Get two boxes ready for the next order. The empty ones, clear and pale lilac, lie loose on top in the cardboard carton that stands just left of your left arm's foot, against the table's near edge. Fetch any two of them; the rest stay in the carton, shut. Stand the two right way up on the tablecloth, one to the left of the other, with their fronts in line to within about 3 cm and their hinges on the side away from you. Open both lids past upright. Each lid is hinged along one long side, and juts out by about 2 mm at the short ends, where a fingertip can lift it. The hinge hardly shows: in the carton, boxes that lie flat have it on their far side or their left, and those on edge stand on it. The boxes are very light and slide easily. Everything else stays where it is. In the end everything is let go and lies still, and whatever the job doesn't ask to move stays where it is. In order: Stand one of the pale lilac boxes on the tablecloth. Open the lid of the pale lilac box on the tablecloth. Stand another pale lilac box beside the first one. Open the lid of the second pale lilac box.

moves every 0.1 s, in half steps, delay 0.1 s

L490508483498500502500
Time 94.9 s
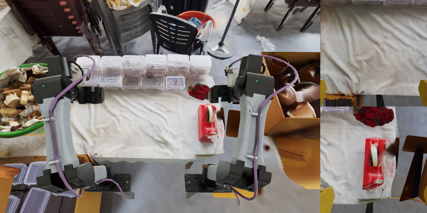C559 R563646355499589546600502499093 L425642356499586550600501499093

L479518468494500503500
L458534434487500505500
L445542408483502506500
L437552385479506506500
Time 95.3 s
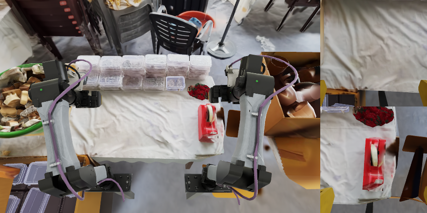C559 R563646355499589546600502499093 L420646351496588547600503503093

L440558377477512508500
L444564378475516506500
L448564378475518506500
L443564386475520506500
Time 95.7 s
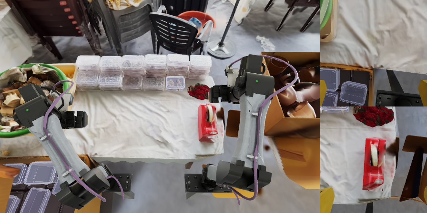C559 R563646355499589546600502499093 L406655332490593536599508507093

L439562389477522506500
L427562402477524506500
L416562413479524506500
L399562428481524506500
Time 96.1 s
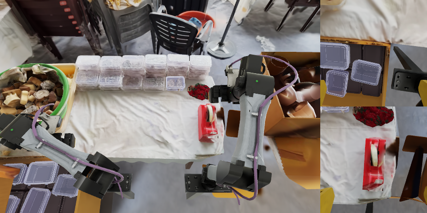C559 R563646355499589546600502499093 L394665313487596524599511507093

L389562429481522508500
L387558420481520510500
L393556409483518510500
L404554394483514510500
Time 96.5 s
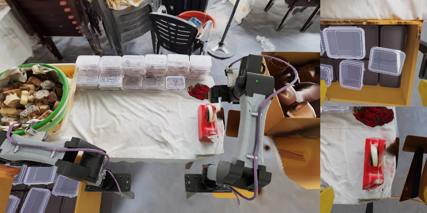C559 R563646355499589546600502499093 L376676300486598515599514501093

L415552387483514508500
L428554380483514508500
L438558377483514506500
L449570388485514507500
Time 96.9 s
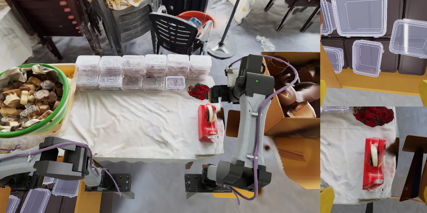C559 R563646355499589546600502499093 L362684281482598507598518499093

L455584405487512505500
L468600441492512503500
L473606467496510502500
L481590486498508502500
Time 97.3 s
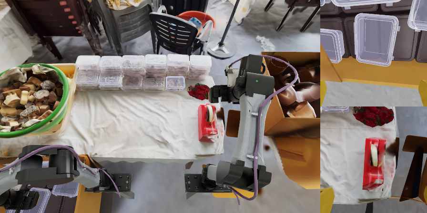C559 R563646355499589546600502499093 L356698267480598502598520495093

L483570492
L487542493
L492528495
L500518498
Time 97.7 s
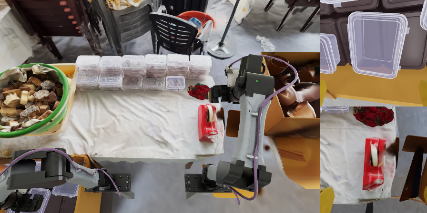C559 R563646355499589546600502499093 L353708266479598501597521492093

L508514499
L512514501503500492500
L516514502503500492500
L516514502503500492500
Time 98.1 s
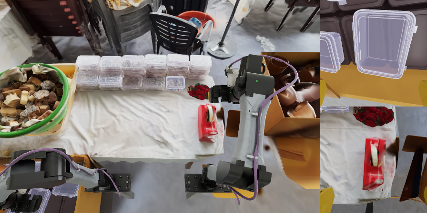C559 R563646355499589546600502499093 L352709265477597501597523492093

L516514502503500492500
L514512501503500492500
L512508501503500494500
L508504501
L506502503
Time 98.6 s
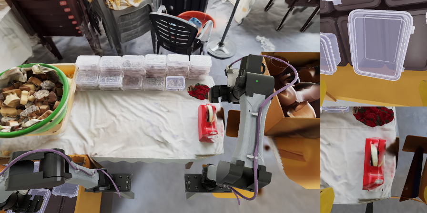C559 R563646355499589546600502499093 L353710265478598501597522492093

L504500502
hold
hold
hold
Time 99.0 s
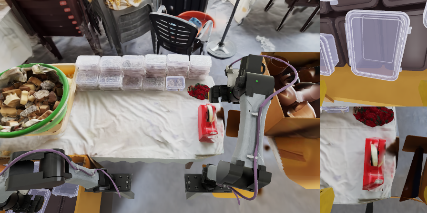C559 R563646355499589546600502499093 L354710265479598502598521492093

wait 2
L495520506500502500500
L493540509500504500500
L493558511
L489564511500506502500
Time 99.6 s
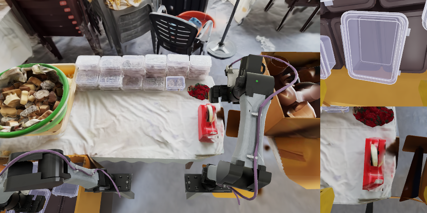C559 R563646355499589546600502499093 L354714265481598502598519492093

L485556509499504506500
L479548506499504508500
L476532504499504510500
L474522503499504510500
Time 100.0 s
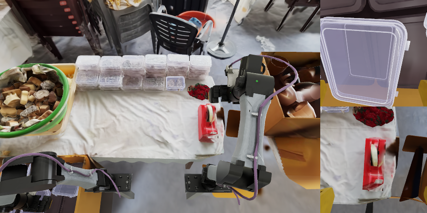C559 R563646355499589546600502499093 L355723266483599503598517492093

L471510505499504508500
L473504507499502506500
L475502510
L471496507499502506500
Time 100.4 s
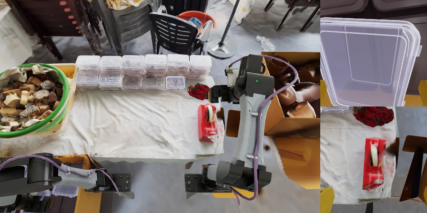C559 R563646355499589546600502499093 L354726266483598503598518491093

L470498503499502506500
L472502503497500506500
L474508503
L476512504498500504500
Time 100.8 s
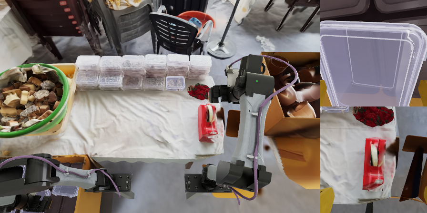C559 R563646355499589546600502499093 L353727266483598503598518490093

L478516502
L484520502498500500500
L492524503
L496526502499498494500
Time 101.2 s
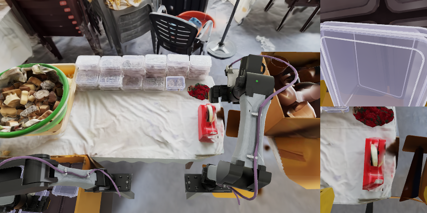C559 R563646355499589546600502499093 L350728267480598503597520489093

L496526502499498494500
L500526504499498494500
L500526502498498496486
L500526504498498496486
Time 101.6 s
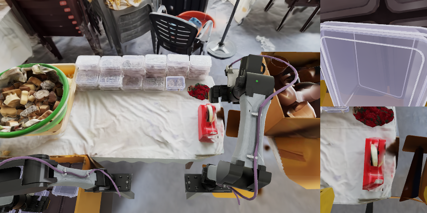C559 R563646355499589546600502499093 L350728267482598503598519489092

L500528504498498496488
L501528506498498496494
L501528506
L502526504
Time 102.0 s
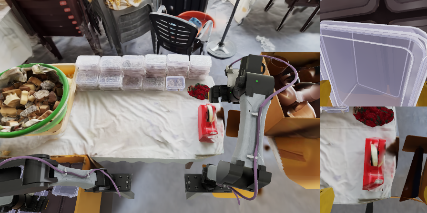C559 R563646355499589546600502499093 L350727266482598503598518489084

L502528504
L502528504498498496506
L502526502
L502526504
L502528504
L502528504
L502526504
L502526504
L502526504
L504524502498498496514
L506518503
L512516503
L522510502499498494493
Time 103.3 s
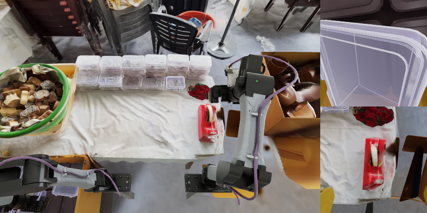C559 R563646355499589546600502499093 L349728266480598503597520489092

L528510501499498494493
L536510502499498494494
L540510504499500492500
L546512503499500490500
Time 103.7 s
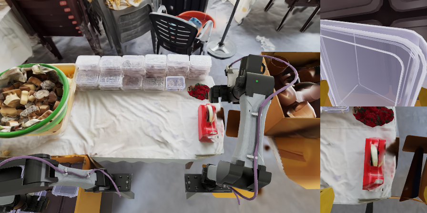C559 R563646355499589546600502499093 L349727266478598502597522489088

L550512503499500488500
L556510502501500488500
L556512502499500486500
L554512501499500486500
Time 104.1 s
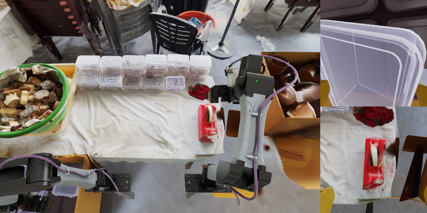C559 R563646355499589546600502499093 L352727266477597502597523489086

L540504502499500488500
L534498501499500490500
L532488501499500490500
L530476501499500490500
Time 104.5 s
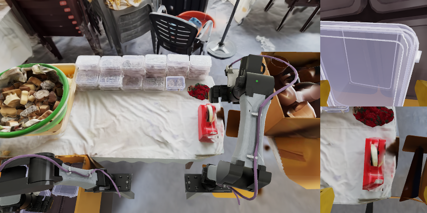C559 R563646355499589546600502499093 L355728266479598502597521489086

L522470500499500492508
L510466497498500496508
L499468494496500502505
L489470493496500504500
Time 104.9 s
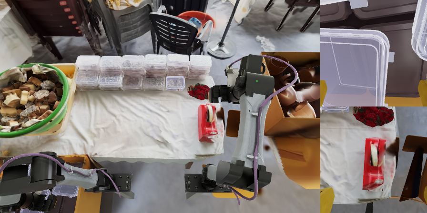C559 R563646355499589546600502499093 L359726267485599504598515489092

L487474493495500506500
L485476490495498508500
L485478492495498508500
L485478492495500508500
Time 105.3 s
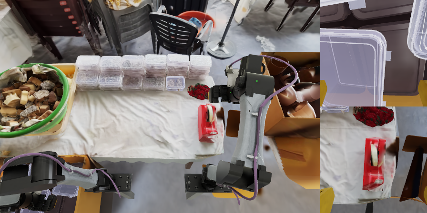C559 R563646355499589546600502499093 L360726268486599504598514489092

L487480493495500506500
L489486493
L494494495
hold
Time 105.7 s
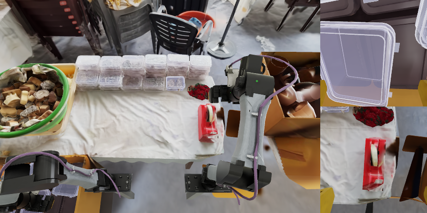C559 R563646355499589546600502499093 L358723267483599503598517489092

hold
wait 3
L494504501
L490506501
L488508503
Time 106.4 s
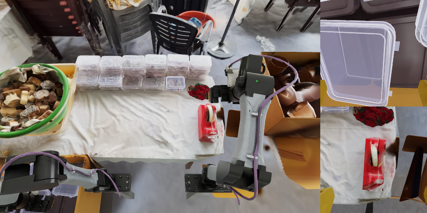C559 R563646355499589546600502499093 L357723266483599502598517489092

L486514503500500496500
L485520505
L489524505501498492500
L491524507501498492500
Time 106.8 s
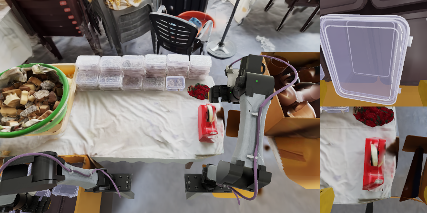C559 R563646355499589546600502499093 L354722265482598501598518489092

L491522509501498492500
L493520507501498494500
L495520508503498494500
L499520508503498494500
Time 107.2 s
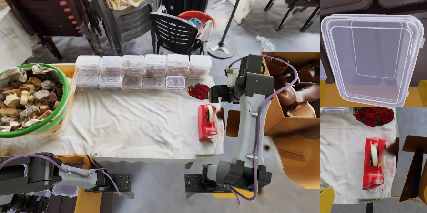C559 R563646355499589546600502499093 L352723265483599501598517489092

L495520508503498494500
L495518508
L495516510
L497516510
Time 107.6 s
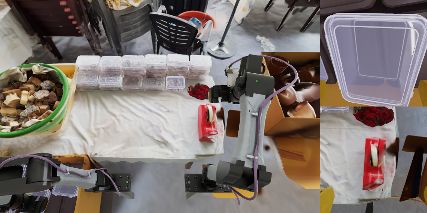C559 R563646355499589546600502499093 L351723265483599501598517489092

L501518510503498494500
L503518508503498494500
L505518509503498494500
L505518509503500494500
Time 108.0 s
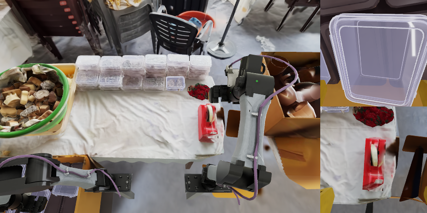C559 R563646355499589546600502499093 L350723266483599501598517489092

L505518509503500494500
L505518509
L500500500500500500500
hold
hold
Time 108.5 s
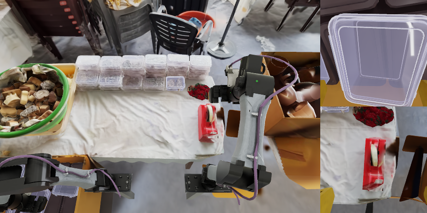C559 R563646355499589546600502499093 L350724266484599501598516489092

hold
L502502502502500498500
L506502503502502496500
L508502503
L512504503
L512508501
L512512501
L512514503
L512516505
L512518505
L510518505
L510518505
L508518505
L506518505
L506518505
L504518502
L504518502
L504518502
L506518505
L506518505
L506518505
L506518503
L506518505
L506518505
L506518503
L510516503
L514514503
L518514502
L520514502
L524514502
L526516505
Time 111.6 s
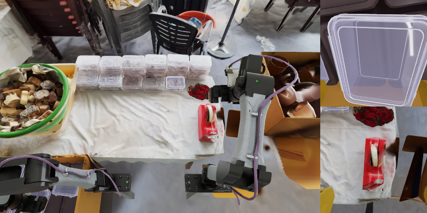C559 R563646355499589546600502499093 L350724266484599501598515489092

L526516505
L526518505
L524518504503502494500
L524518504503502494500
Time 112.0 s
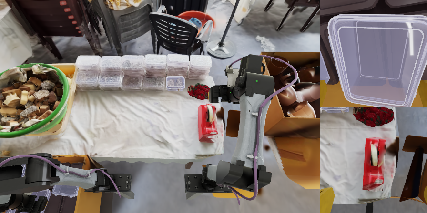C559 R563646355499589546600502499093 L350724266483599500598517489092

L524518504505502494500
L524518504505502494500
L524518504505502494500
L524518504505502494500
L524518504505502494500
L524518504505502494500
L526510505505502494500
L526504505
L526500505504502498500
L526496505
L524496504
L518494504504502502500
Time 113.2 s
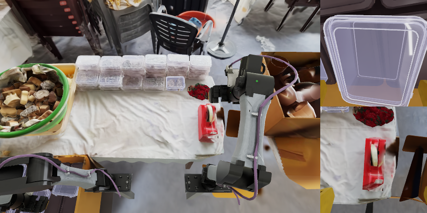C559 R563646355499589546600502499093 L352724266484599501598516489092

L510494501504502504500
L508496501503502506500
L498498498503502508500
L496502500501502508500
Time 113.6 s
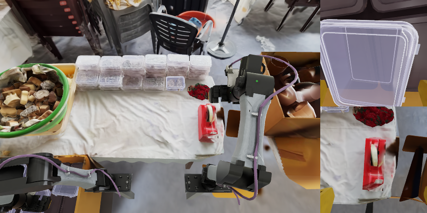C559 R563646355499589546600502499093 L354725266485599502598515489093

L494502499501502508500
L496504500501502506500
L496504500
L498504502
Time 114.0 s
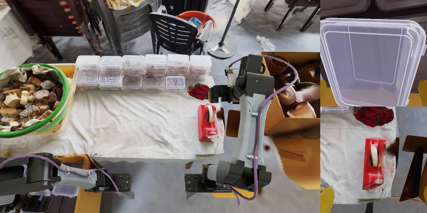C559 R563646355499589546600502499093 L353725266482598501598518489093

L502504502
L502504502
L504504502
L504504502
L504506502
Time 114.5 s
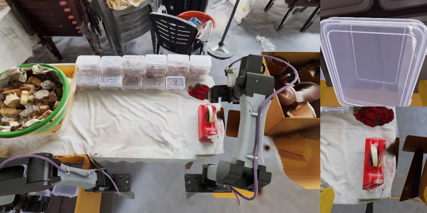C559 R563646355499589546600502499093 L352725266481598502598519489093

L506504501
L504502500
hold
hold
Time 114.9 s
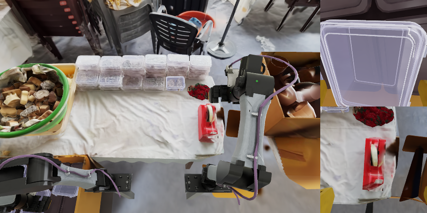C559 R563646355499589546600502499093 L353726266481598503598519489093

hold
L498500500
L494500501
L492500501
L490500501
L486498501
L482496502498500500500
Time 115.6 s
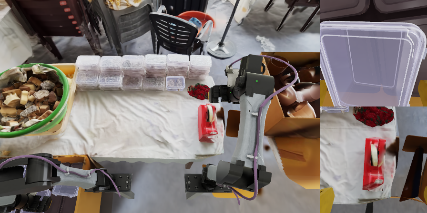C559 R563646355499589546600502499093 L353727266482598503598518489093

L480492502
L480490500498500498500
L486492499498498496500
L490494501499498492500
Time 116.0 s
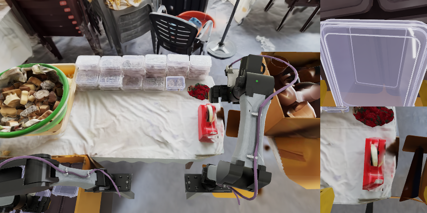C559 R563646355499589546600502499093 L351727266483598503598518489093

L494498501497498490500
L494498501497498490500
L496498502495498491500
L496498500495498491500
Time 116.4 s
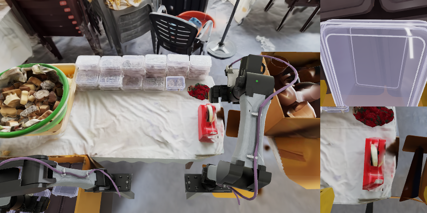C559 R563646355499589546600502499093 L351727266486599504598514489093

L496498500495498491500
L494498497495498491500
L494498497495498493500
L496496498494498495500
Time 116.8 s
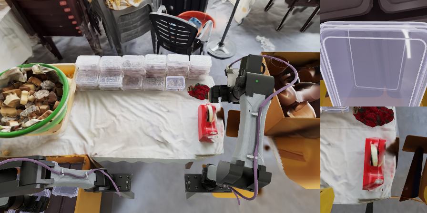C559 R563646355499589546600502499093 L351728266489599504599511488093

L496494500494498497500
L496492500
L496494500
L496494498
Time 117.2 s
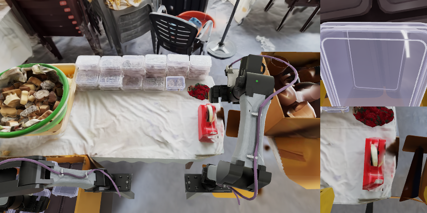C559 R563646355499589546600502499093 L351728267490599503599510488093

L496496496
L498498498
L498498500
hold
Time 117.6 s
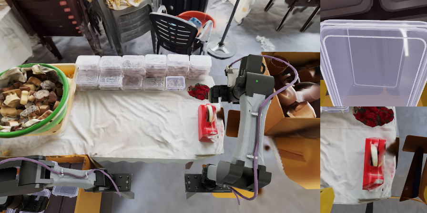C559 R563646355499589546600502499093 L350728266491600501599509489093

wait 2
L498502500
L500504500
L504506498500500500500
L506510499500500498500
L510512499
L512516497501500494500
L514516497501500494500
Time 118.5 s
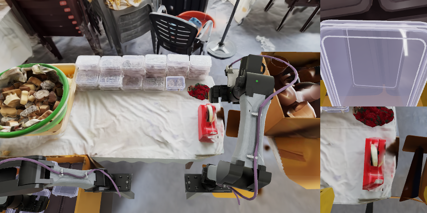C559 R563646355499589546600502499093 L351728266492600501599508489093

L514516497501500492500
L512512499
L512508499
L510506499500500496486
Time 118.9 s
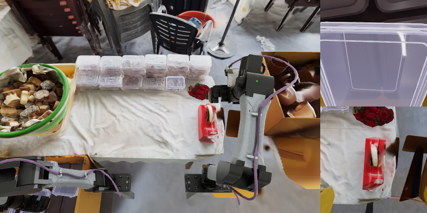C559 R563646355499589546600502499093 L351730266493600501599507489093

L510506499500500496486
L510506499500500496489
L510506499500500496490
L510504499500500496490
L510504501
L510504501
L510504501
L508504501
L508504501
L508504501
L508504501
L508504501
L508504501
L508504501
L508504501
L508504501
L508504503
L508504501
L508504501
L508504501
L508504503
L508482503
L510462503
L514418503
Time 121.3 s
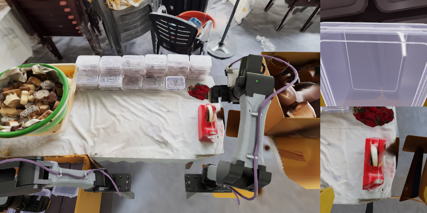C559 R563646355499589546600502499093 L352730266495600501599506489090

L512376503
L501336510499502510490
L482310514496506522490
L494342558498518522490
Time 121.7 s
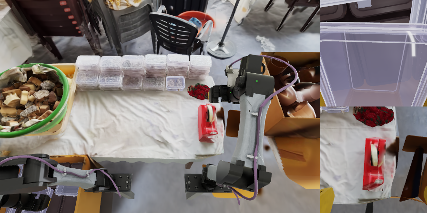C559 R563646355499589546600502499093 L358717267504600502599497489090

L514384600500530518490
L537432630501540512490
L551456634503542512490
L562464623502542516490
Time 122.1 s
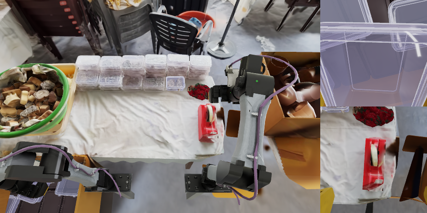C559 R563646355499589546600502499093 L364703283503600501595497470090

L563464617504540520490
L570462607508542523490
L576464602508544523490
L587468593510548521490
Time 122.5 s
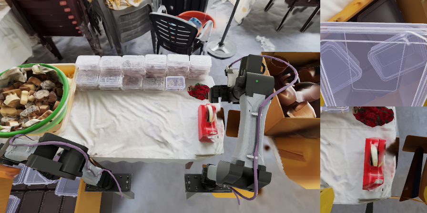C559 R563646355499589546600502499093 L380701301505600499583496444090

L594468590512552519490
L587472599514554518490
L577474614515556516490
L559478635515556514490
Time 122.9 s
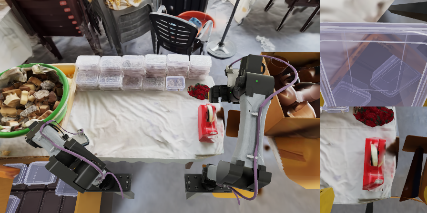C559 R563646355499589546600502499093 L399699314503600498558497418090

L548480647517556512490
L532480662521554512490
L525476675527554513490
L516498660531546511490
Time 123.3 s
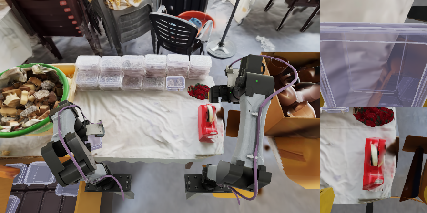C559 R563646355499589546600502499093 L411701332504600493524492403090

L512522644531538509490
L502542603529524509490
L492550582531512509490
L485540565531504509490
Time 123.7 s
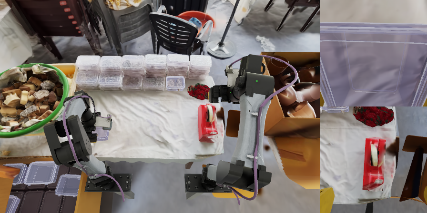C559 R563646355499589546600502499093 L415708345503600492505492400090

L486530557529502507490
L486512559531502507490
L486506559529500507490
L488504557529502507490
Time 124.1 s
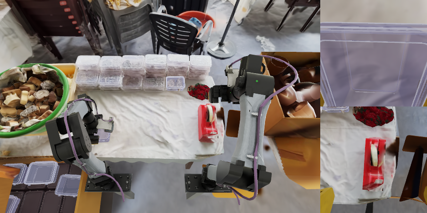C559 R563646355499589546600502499093 L416714345502600492504492400090

L488504557528502505490
L488504557530500505490
L488504557528500505490
L490504557528502505490
L490504557528502505490
L488504557528500505490
L488504557528500505490
L488500557528500505490
L490496557528502505490
L488492557528500505490
L488490557528500505490
L488490557528500505490
L490490559528500505490
L488492559530500505490
L488494559530500505490
L488496559530500505490
L490498557528502505490
L490502557528502505490
L488504557528500505490
L488506557528500505490
L488508557528500505490
L490508557528502505490
L488508557528500505490
L488508557528500505490
L488508557528500505490
L490508557528500505490
L488508557528500505490
L488508557528500505490
L488508557528500505490
L490508557528500505490
L490508557528500505490
L488508557528500505514
L488508557528500505500
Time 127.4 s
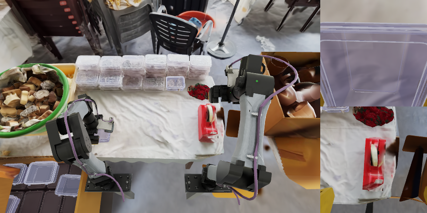C559 R563646355499589546600502499093 L416714345502600493503493400090

L488508557528500505500
L490492555528500505500
L491482551526500505500
L494482542522500502500
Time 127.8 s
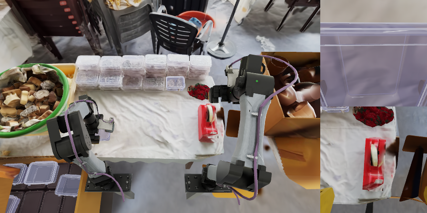C559 R563646355499589546600502499093 L415717348501600497503497400092

L495482530518500502500
L496484522512500501500
L499490512506500501500
L500496504
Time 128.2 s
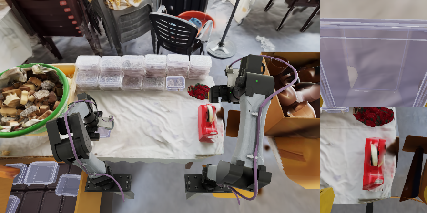C559 R563646355499589546600502499093 L414715352500600505503505400092

hold
hold
hold
hold
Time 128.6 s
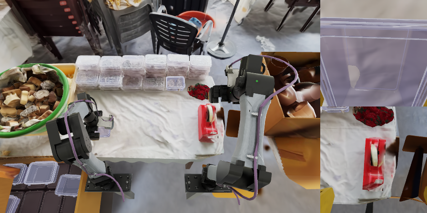C559 R563646355499589546600502499093 L414715353500600506503506400092

hold
L500502496
L502502496
R486506501504492498500 L500498496500500500500
R472512503508484499500 L500494496502500500500
R445522507517468496500 L500486496506500501500
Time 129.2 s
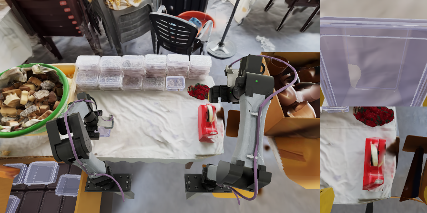C559 R562647355498589546600502500093 L414715353499600506503506400093

R427522511527454495500 L502480496508500501500
R410522515535444493493 L503476494510500499500
R405520523541438494493 L503478490510500499500
R401520528545436494492 L503478488510500499500
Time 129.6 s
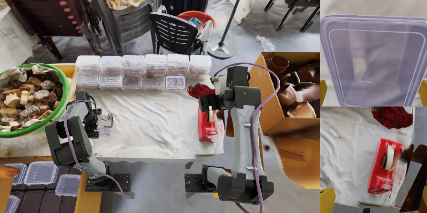C559 R551654353489585551598499522089 L414711354499599512503512401093

R400518532545436494500 L504478484512500499500
R398516532547434497495 L504466478506500499500
R396512534547434497500 L505456472
R396512532549434497494 L499444454496482496500
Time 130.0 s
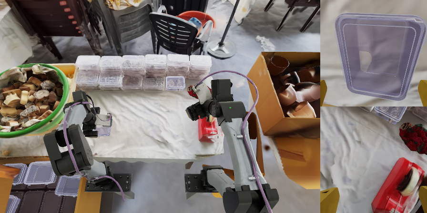C559 R536662355473577557585491552081 L414705353498598519502519402093

R393512529549434497500 L490434441495464493500
R393510527549434497494 L479448424493434491500
R393508525550434499500 L477470411489414487500
R393506525550432499495 L476494403485398484500
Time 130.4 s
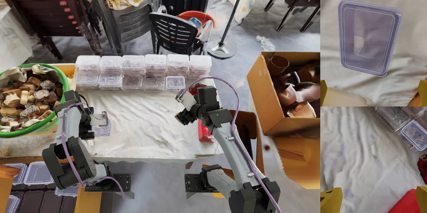C559 R521669356456569557564479574074 L412695346497598519520519404093

R391514523548432499500 L474506401484390482500
R387516521548432499495 L474514397484386482500
R386516515548432501500 L474516397481386484500
R386514511550434501495 L476514399483386484500
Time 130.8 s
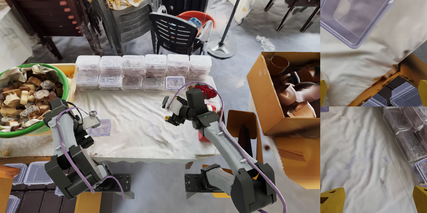C559 R505675358439561551537465586068 L406693333497599513567512427093

R385514509552434503500 L476512403483386484500
R385516503554436505500 L475512405485386484500
R388518499556436508500 L475514407488388483500
R388516493557440510500 L477514411492388483500
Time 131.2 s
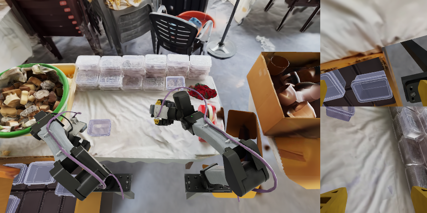C559 R489683359425553539508449585065 L400693319499600507597503475093

R390514491557442512500 L476512415494390483500
R389512485559444514500 L478512423500390482500
R391514481559446516500 L477512429502392482500
R392514475560448520500 L472512435506392480500
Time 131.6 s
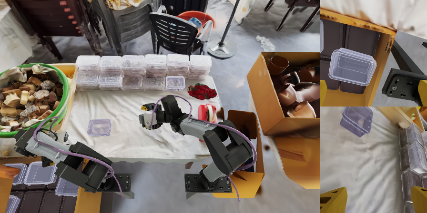C559 R473690357414544527487431572065 L394693306502600506595496532093

R392512473562450522500 L470508441508392483500
R392508475564452524500 L470506439510392485500
R390500477564452526500 L472506437511392489500
R390494479563454528500 L476516437511398489500
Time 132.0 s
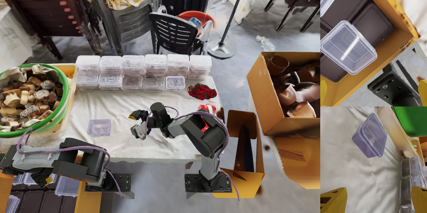C559 R457700352407535513475417550065 L389694294505599512562487577093

R396496478560456528500 L474524441511404489500
R412504479548466523500 L472552457509426493500
R425512482536474518500 L471576467507444495500
R445512488525484515500 L478582484502466498500
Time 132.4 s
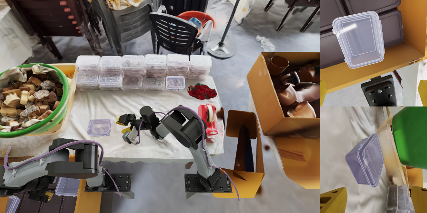C559 R442704349403525501476406524065 L385698285503598519521481596093

R458510494515490512500 L483578490502480500500
R474506495509494507500 L482552494500488504500
R482500498507496507500 L484536494500492504500
R486496499506498505500 L490524495500494502500
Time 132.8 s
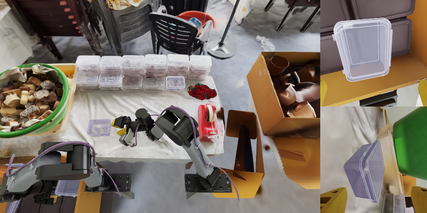C559 R436706348402522498478404517065 L383707284503598520512479597093

R488498499506498505500 L498520498
R490500499 L504518498
R492502499 L508518499500494496500
R492502499 L508518499500494496500
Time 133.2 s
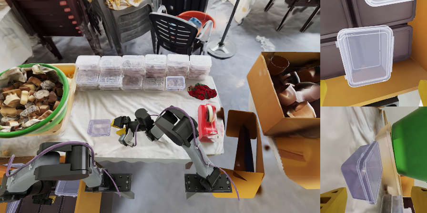C559 R436706348402521498479404516065 L381708283500598520512480597093

R492502499 L510518499500496496500
R494502499 L508514499
R496500500 L502508498
hold
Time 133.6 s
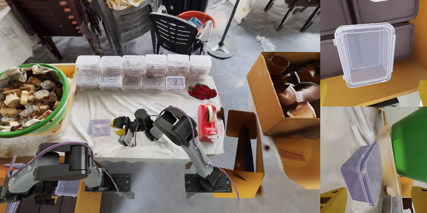C559 R435706348402520498480403515065 L383710283502598521510479597093

hold
hold
hold
hold
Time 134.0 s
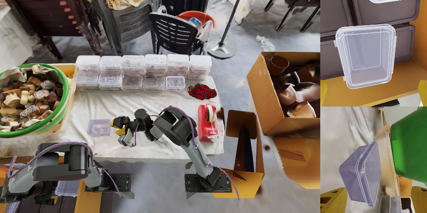C559 R435706348402519498480403514065 L382710283501598520510480597093

R494504503 L485518492497498510500
R489508507 L467538487494496520500
R485510511 L475554489494494518500
R485514511 L483558490495494514500
R485514511 L491552493495496508500
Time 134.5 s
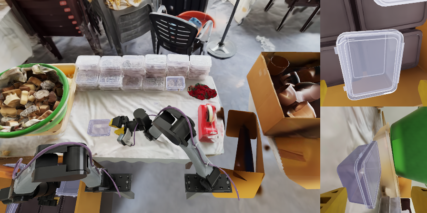C559 R433707350402519498481403514065 L382716283497598520509481598093

R485514511 L494546495498498504500
R485512507 L500538498498498502500
R487510505 L506532499498500498500
R488510501496502496500 L510518503498500496500
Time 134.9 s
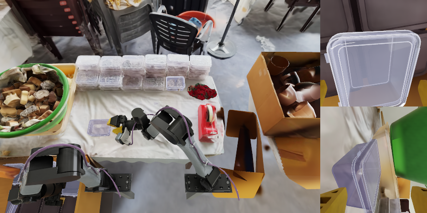C559 R430707351402518497482402513065 L384724283498598520507480598093

R486510501494502495500 L508508505496500496500
R486512503494502495500 L503500508
R488514503494502495500 L503500508
R490514503495504493500 L501500508494502499500
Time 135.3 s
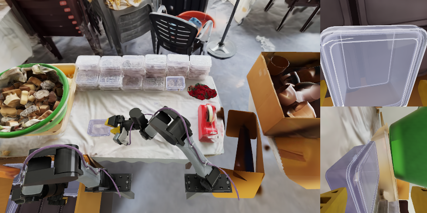C559 R427707351402517497483402512065 L385726284500598520505480598093

R492514503493504493500 L497498506492502501500
R492512501493504493500 L496498504490502503500
R492512501494502495500 L494498501490500503500
R494512501494502495476 L494498499487500505500
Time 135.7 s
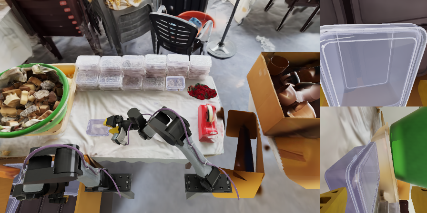C559 R426707351402518497482402512065 L386727285502598519505481598093

R496512504494502495476 L490498497485500507500
R498510502492502495467 L490498497483502508500
R498508502494504495479 L488500497483502508500
R498506502494504495469 L486502497481500508500
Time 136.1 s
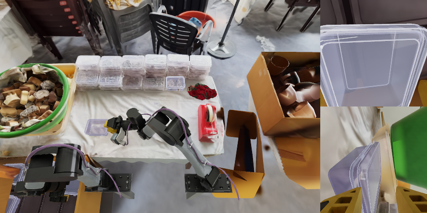C559 R425708351402518497482402512027 L386727286501599514506486599093

R498506502494502495479 L486504495481500508500
R500504504494502497493 L486506495481500506500
R500504504494502497500 L491508493481500506500
R500504504494502497500 L495508493483500504500
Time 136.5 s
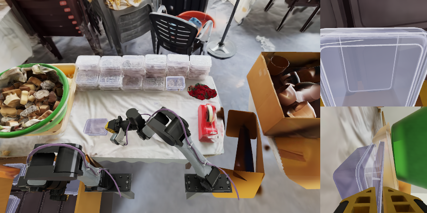C559 R424708351402519497481403512004 L385729286499600508506492600093

R502504504494502497500 L501508492484498500500
R502504504494502497498 L503506492486498499500
R502504502 L503504492488500497500
R502504502 L503502492492500499500
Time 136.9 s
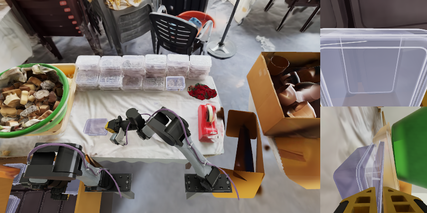C559 R424708351402519497481403513004 L386730287499600503506497600093

L501500494494502499500
L501500494494502499500
L499500494494502501500
L499500494494502501486
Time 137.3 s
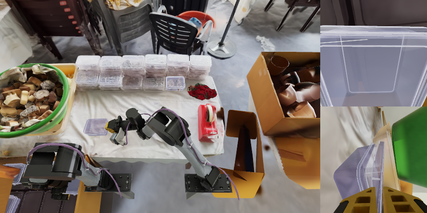C559 R424708351402519497481403514004 L386730286500600502505498600093

L498500496494502501486
L498498498496502500490
L498498498496502500490
L498498498498502500490
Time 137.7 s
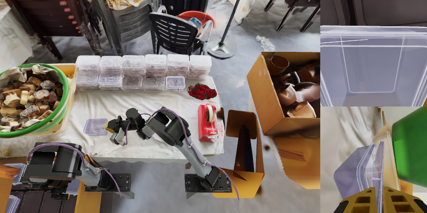C559 R424708351402519497481403515004 L386730286500600501506499600090

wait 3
L498498498
L498498496
L498498498
L498498498
L498498498
L498498498
L498498498
R500492502482500500498 L524484496497502488490
R500482504466502501498 L553470497498502476490
R499472510444502500498 L565442496497502470490
R501464510430502501498 L574418499499502466490
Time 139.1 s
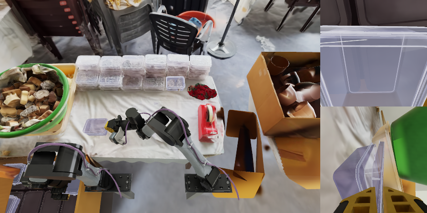C559 R424707351402518497481404522004 L386729286501600500505500600090

R504460517414502499498 L574398501502502464490
R504454517405502501498 L574386503502502464490
R506454523396500500498 L559384510503502472490
R506454525388500499498 L545384517502502480490
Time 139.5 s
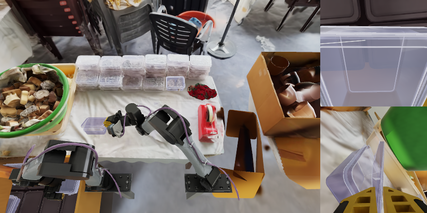C559 R423702355401515494484418555004 L387714285503600499504501600090

R505456531386498499498 L536408546503502490490
R505462535386498499498 L519430572502498502490
R504472539390498499498 L521456591503494506490
R504482543394496499498 L526468597503486508490
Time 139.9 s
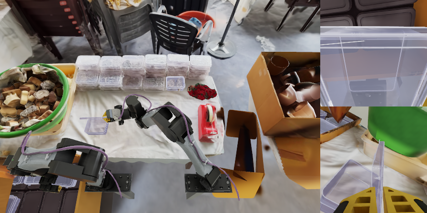C559 R423696361401511490486458590004 L390702293505600498510502600090

R502492544398496500498 L536474586505480507490
R502498542400494500498 L542476579505478507490
R502504538403494500498 L542480560506478505490
R502510536407494501498 L541484548506480501490
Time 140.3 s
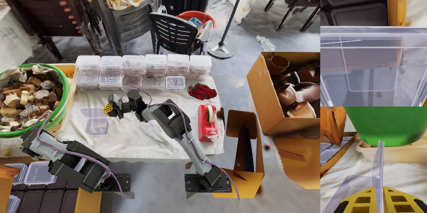C559 R423694369401506487488507599004 L395699307501600498509502600090

R503516530413494501498 L533490531504482498490
R504518524420494500498 L526492521504484498490
R502518518432494501498 L519492514504488498490
R503518512440494502498 L515492510504492498490
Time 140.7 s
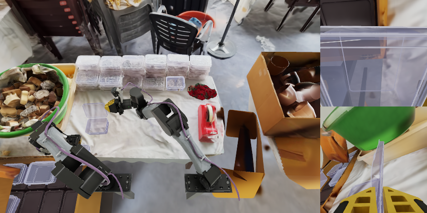C559 R423696376401501488489548587004 L399698313500600499504501600090

R502512502460492502498 L512494505504494498490
R503506494478492504498 L512494503
R503502490492492503498 L510494501
R503500490502492504498 L510494501
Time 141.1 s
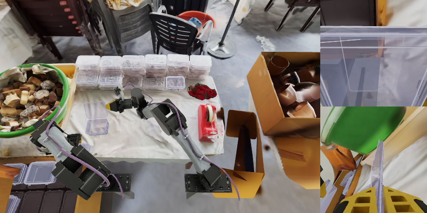C559 R423698378401499488490567573004 L400698314499600500501500600090

R503498490506494505498 L510496501
R501498492508494505498 L508496501
R501496494508496505498 L506498501
R500496496508496505498 L504500500
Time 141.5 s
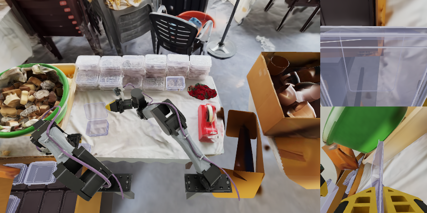C559 R423698377401498486489568572004 L400697314499600501500499600090

R500496498506498503498
R500496500
R500496502
R500496504
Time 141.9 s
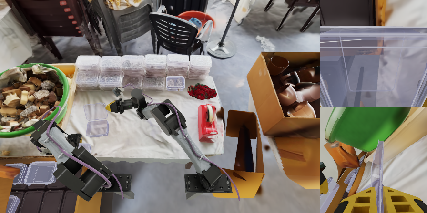C559 R423699377401497484487567573004 L401697314500600501500499600090

R500494504
R500496504
R500496504
R500496504
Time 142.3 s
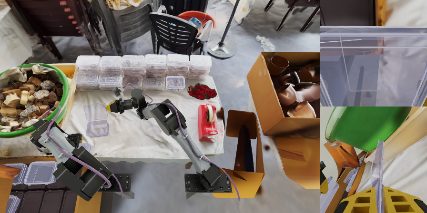C559 R423698377401497484486566574004 L401697314500600501500499600090

R500496504
R500496502
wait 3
R504500502500502500516
R506504503500502500516 L500500498
R524498502500502500534 L511500507
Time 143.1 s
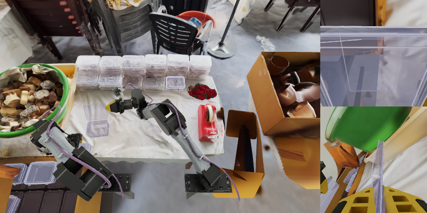C559 R423698377401497484486566574012 L401697314500600501500499600090

R544492502500502500522 L520498516500500498490
R570482499508502499529 L539498532
R589458497520500498518 L552498543
R598428486550500499513 L569496557500492498490
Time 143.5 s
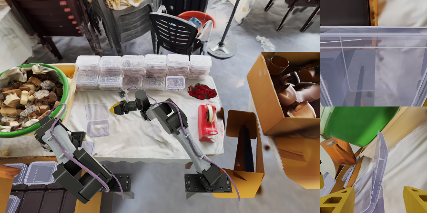C559 R430704377401501487491569572052 L405697317500600501504499600090

R601416474577498496500 L576496564502486498490
R598432464591498491500 L581496570502482498490
R597456457598498486500 L579494574504480498490
R597480455596498481500 L576492582504478498490
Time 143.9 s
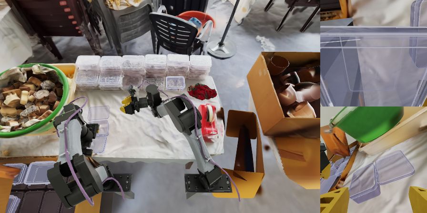C559 R446693376401507491495542591060 L419697327502600501508499600090

R601494456595500477500 L575488590506476499490
R602494460597502478500 L577486592508478499490
R602492462597502478500 L579488590506478499490
R600490462597502478500 L580490588506480499490
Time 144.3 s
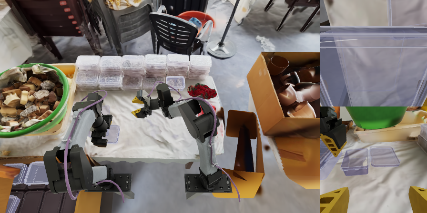C559 R462690371402519499498497600060 L433697338502600501505499600090

R600490462597502478500 L581490591506480497490
R600492462597504476500 L578496588508482497490
R602492462595504475500 L574502586510484497490
R596492463591504477500 L561516576510486497490
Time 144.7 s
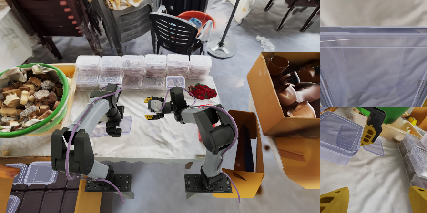C559 R478688367404526513498450587060 L447697350503600502501498600090

R590492467585502478500 L549526571510488497490
R569494471568500483500 L531542555510490497490
R551496475556500485500 L518552544508492497490
R530498479537498490500 L508556525506494499490
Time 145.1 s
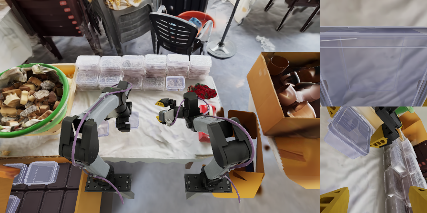C559 R492686364407527527495421561060 L454701358504600505498495600090

R518498482525498494500 L501562506500496500490
R510496485514498497500 L500552500496498502490
R508498485506498499500 L500540500
R506498484 L502530504
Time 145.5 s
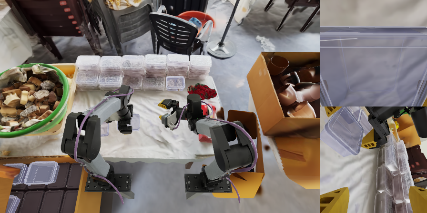C559 R495686363408526530491414550060 L455709358504600505496495600090

R504498484 L500526502
R504500484 L500524502498500502490
R502500484 L500526502
R501502486 L498524500494500501490
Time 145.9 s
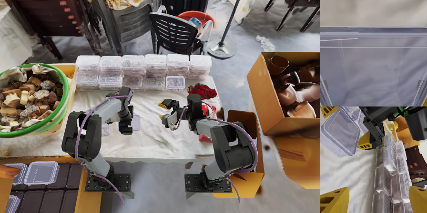C559 R495685363408526530491413548060 L455712358504600506496495600090

R501504488 L496522496494500501490
R501506492 L496518496
R501504494 L498514498
L498512498
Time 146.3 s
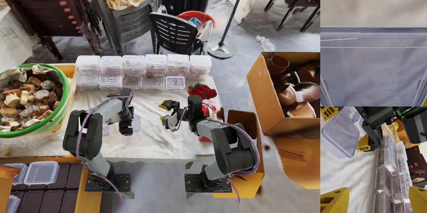C559 R495685362408526530491413548060 L455713358504600504496496600090

L498510500
L498510500
L498510500
L498510500
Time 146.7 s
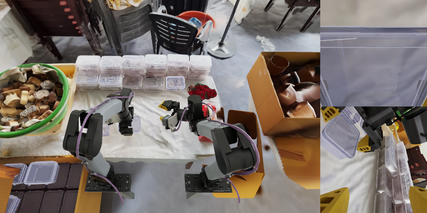C559 R495686361408526529491413549060 L455714358504600504496496600090

L498506500
hold
hold
hold
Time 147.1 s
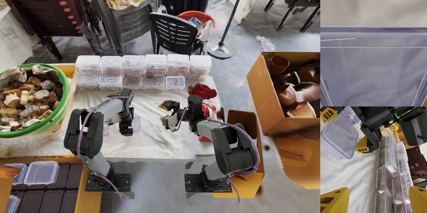C559 R495686361408526529491413549060 L455715358504600503496497600090

L500500500500500500514
hold
hold
hold
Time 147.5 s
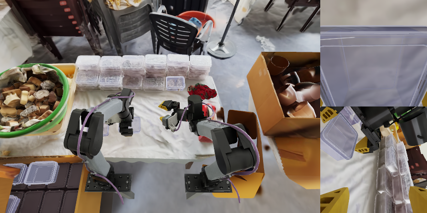C559 R495686361408526529491413549060 L455715358504600503496497600092

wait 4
L500496500
L500492500504500500500
L500484500506500501500
L500478500510500501500
L500468502514500501500
L498462502516500502500
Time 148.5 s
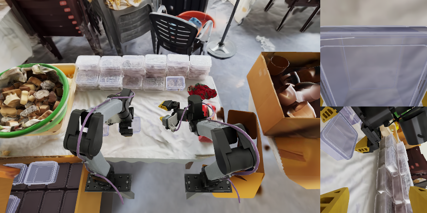C559 R495686361408526529491413549060 L455714357504600504496496600092

R492506499504496500500 L498460504518498502500
R482512496508490501500 L496460502518498504500
R467524493516480502500 L494446495514498503500
R455536489522472502500 L493432491510498503500
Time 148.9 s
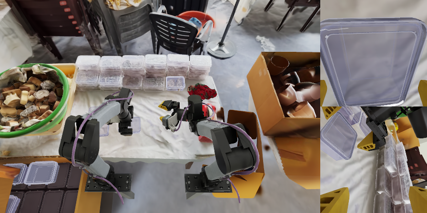C559 R495686361408525528491413548060 L455709357505599511497489599092

R441544482530462503500 L475408473506496505500
R434538481538458504500 L462384460506496505500
R429532483542454504500 L426392438504498504500
R427526489546454507500 L396414417
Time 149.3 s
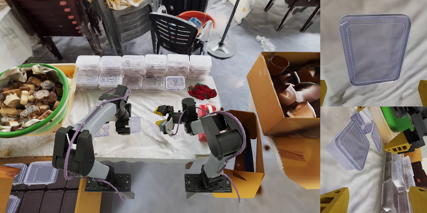C559 R488695358404524515484410540060 L453697354506599515496485599092

R433524491543460508500 L375444401495500506500
R439530490535468508500 L380464392492506503500
R449530491526478505500 L396474395492512503500
R452526497520486504500 L411476407492516501500
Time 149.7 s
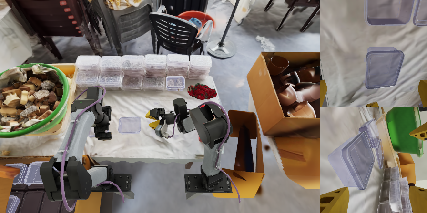C559 R479700356402520500480405524060 L432686342502598518489483598092

R462518502516492504500 L439482428494518499500
R469516505514496503500 L457486443496518500500
R477512508510498503500 L479488464498518500500
R481510510508500501500 L488488477500514500500
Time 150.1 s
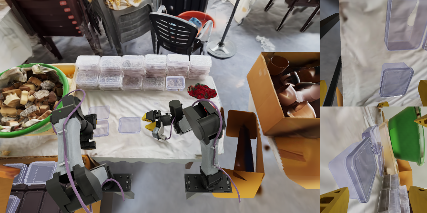C559 R475703355402519496481404518060 L420684331502599514490486599092

R485510511 L497490488502512500500
R485508509 L499490494504508500500
R487510507 L498490498504504502500
R487510507 L498490498
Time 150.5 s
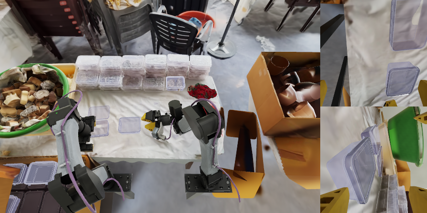C559 R474703355402518496481403516060 L420684329504599513495487599092

R487510507 L498490498
R489510507 L498490498
R493506505 L498490500
R498502504 L498492500
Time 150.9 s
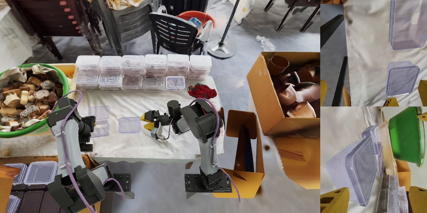C559 R473704356402519497481403516060 L420684329503599514496486599092

L498494502
L498494504
L498494504
L498496502
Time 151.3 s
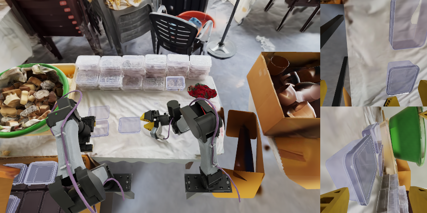C559 R473704356402519497481403516060 L420683329503599514496486599092

hold
hold
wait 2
R496508498
R490514495
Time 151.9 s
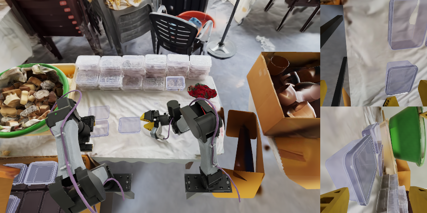C559 R472704356402519497481403515060 L420683329503599515496485599092

R486520495
R486520497500498500500
R488518499
R488516501
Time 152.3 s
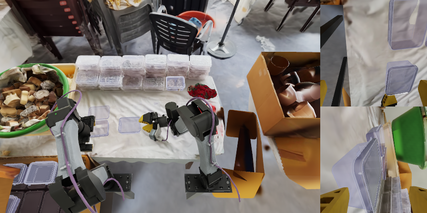C559 R470708355402519495480403515060 L420683329503599515496485599092

R488512499
R486506501
R486500503
R486500503
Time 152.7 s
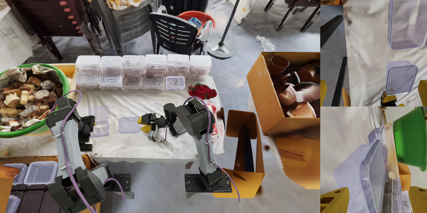C559 R468709354402519495480403513060 L420683329503599515496485599092

R488500503
R490500503
R490502503
R492502501
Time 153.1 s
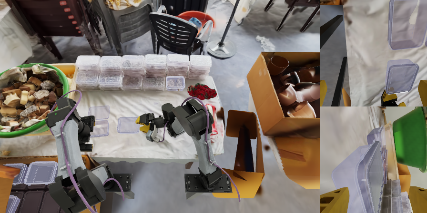C559 R466709354402519495481403512060 L420683329503599515496485599092

R494502501496502500480
R494502501496502500480
R496500502496502500469
R496500502496502500479
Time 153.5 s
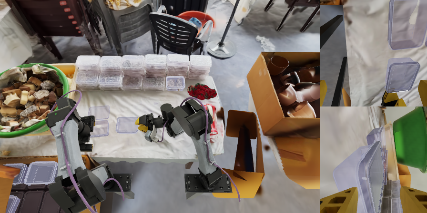C559 R465709354402519495480403512036 L420683329503599515496485599092

R498498502494502499469
R498498504494502499479
R498498502496502500494
hold
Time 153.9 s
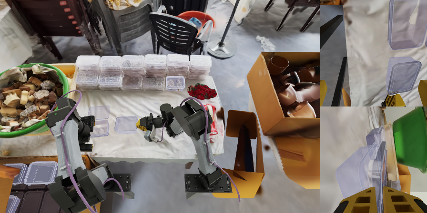C559 R464709354402519495481403513004 L420683329503599515496485599092

hold
hold
hold
R502490504478502500498
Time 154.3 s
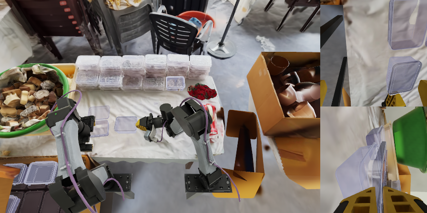C559 R464709354402519495481403513004 L420683329503599515496485599092

R501482506464502500498
R501472510444502500498
R503464510430502499498
R505458513414502499498
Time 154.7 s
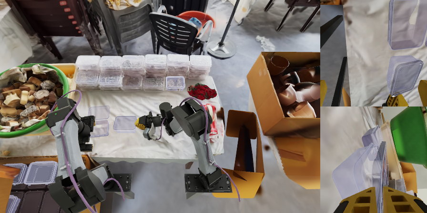C559 R463707355402517494481406527004 L420683329503599515496485599092

R508456517404504498498
R510456525394504497498
R509456531388504497498
R509460535384504494498
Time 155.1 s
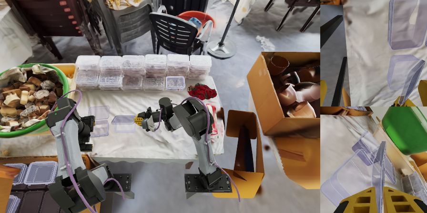C559 R462701359402513489483424563004 L420683329503599515496485599092

R510464539384502494498
R510474543386500495498
R508486543386498495498
R508500543388496493498
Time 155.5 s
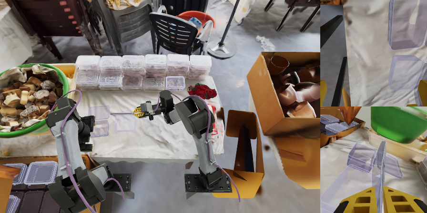C559 R462695366401508486484467593004 L420683329503599515496485599093

R508502541392496495498
R508508539396496494498
R511514535398496494498
R509518531404496494498
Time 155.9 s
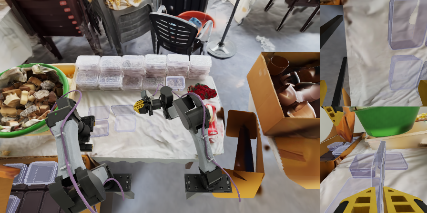C559 R461695374401502484484514598004 L420683329503599515496485599093

R509522527410496495498
R510524521420494494498
R511526515428494495498
R509520507450494495498
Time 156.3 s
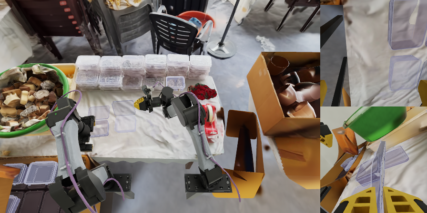C559 R461697379401497485485551584004 L420683329503599515496485599093

R510516501468496497498
R510510497484496496498
R510508499494496499498
R510508501
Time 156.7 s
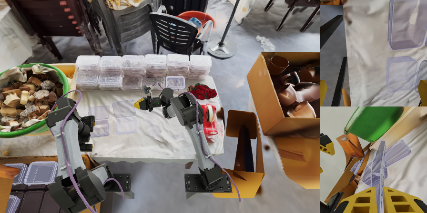C559 R461698379401496483485566574004 L420683329503599515496485599093

R510506501
R510504503
R508504503
R506504503
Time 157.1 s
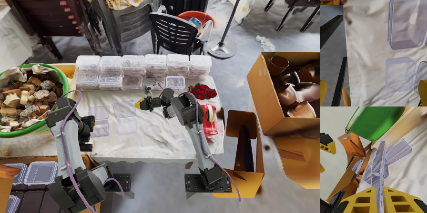C559 R462698379402495482484566573004 L420683329503599515496485599093

R502504502
R500504502
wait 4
R502506500498502498514
R504508500498502498514
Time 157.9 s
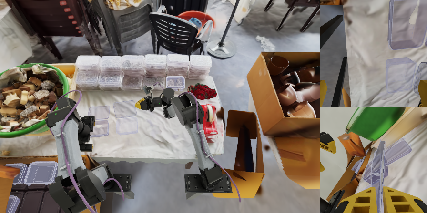C559 R462698379402495482483565574005 L420683329503599515496485599093

R518504500498500498530
R532496499500500500520
R553482497500502500529
R567468495500506500519
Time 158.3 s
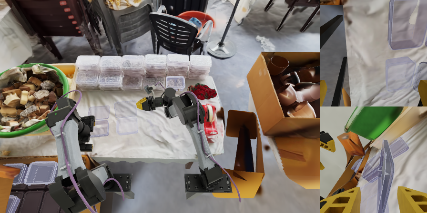C559 R465700380402496483485566573039 L420683329503599515496485599093

R574438483502518502516
R573398475506530503507
R561366470516540506500
R553362477520546504500
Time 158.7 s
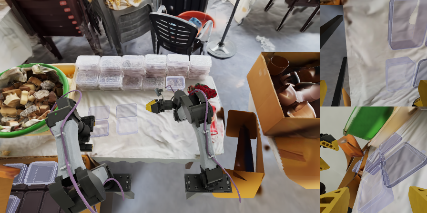C559 R478698377400498492493572569060 L420683329503599515496485599093

R539394488518542504500
R533428495510538501500
R522456504504528500500
R514470503502520500500
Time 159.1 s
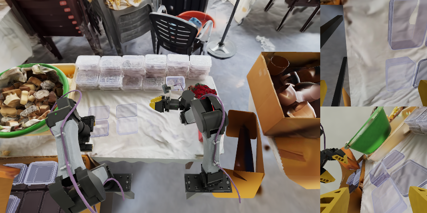C559 R484683374401497510505567574060 L420683329503599515496485599093

R508472503504514502500
R504474500506510503500
R504472498508508503500
R502468498508506503500
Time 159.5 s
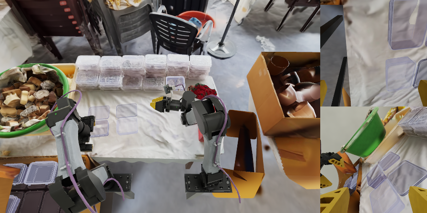C559 R485683374401498515509568572060 L420683329503599515496485599093

R502468496508504503500
R502470496508504503500
R500482498
R500494498
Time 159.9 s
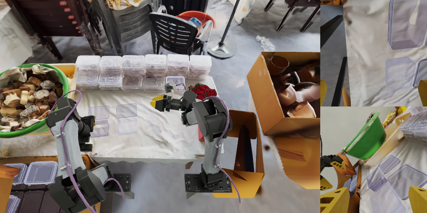C559 R486680374402496517510566574060 L420683329503599515496485599093

hold
hold
hold
hold
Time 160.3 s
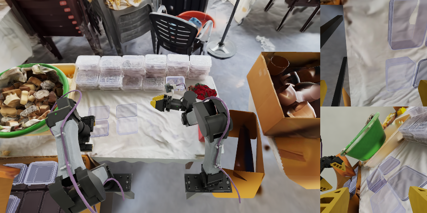C559 R486680374402496518511566574060 L420683329503599515496485599093

hold
hold
hold
hold
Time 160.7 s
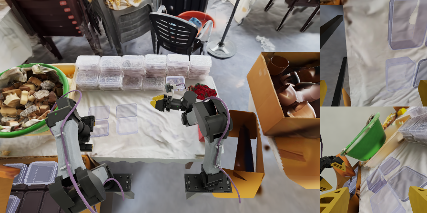C559 R486679374402496518511565575060 L420683329503599515496485599093

hold
hold
hold
hold
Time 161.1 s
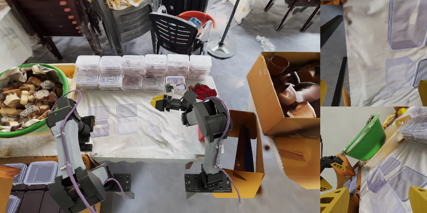C559 R486679374402496518511566575060 L420683329503599515496485599093

hold
hold
hold
hold
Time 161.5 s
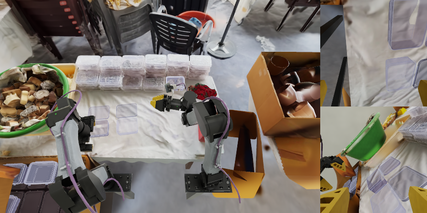C559 R486679374402496518511566575060 L420683329503599515496485599093

hold
hold
hold
hold
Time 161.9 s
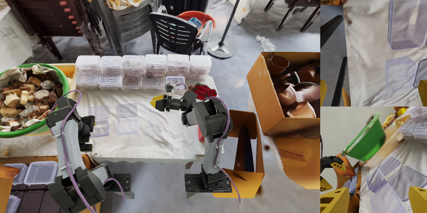C559 R486679374402496518511566575060 L420683329503599515496485599093

done
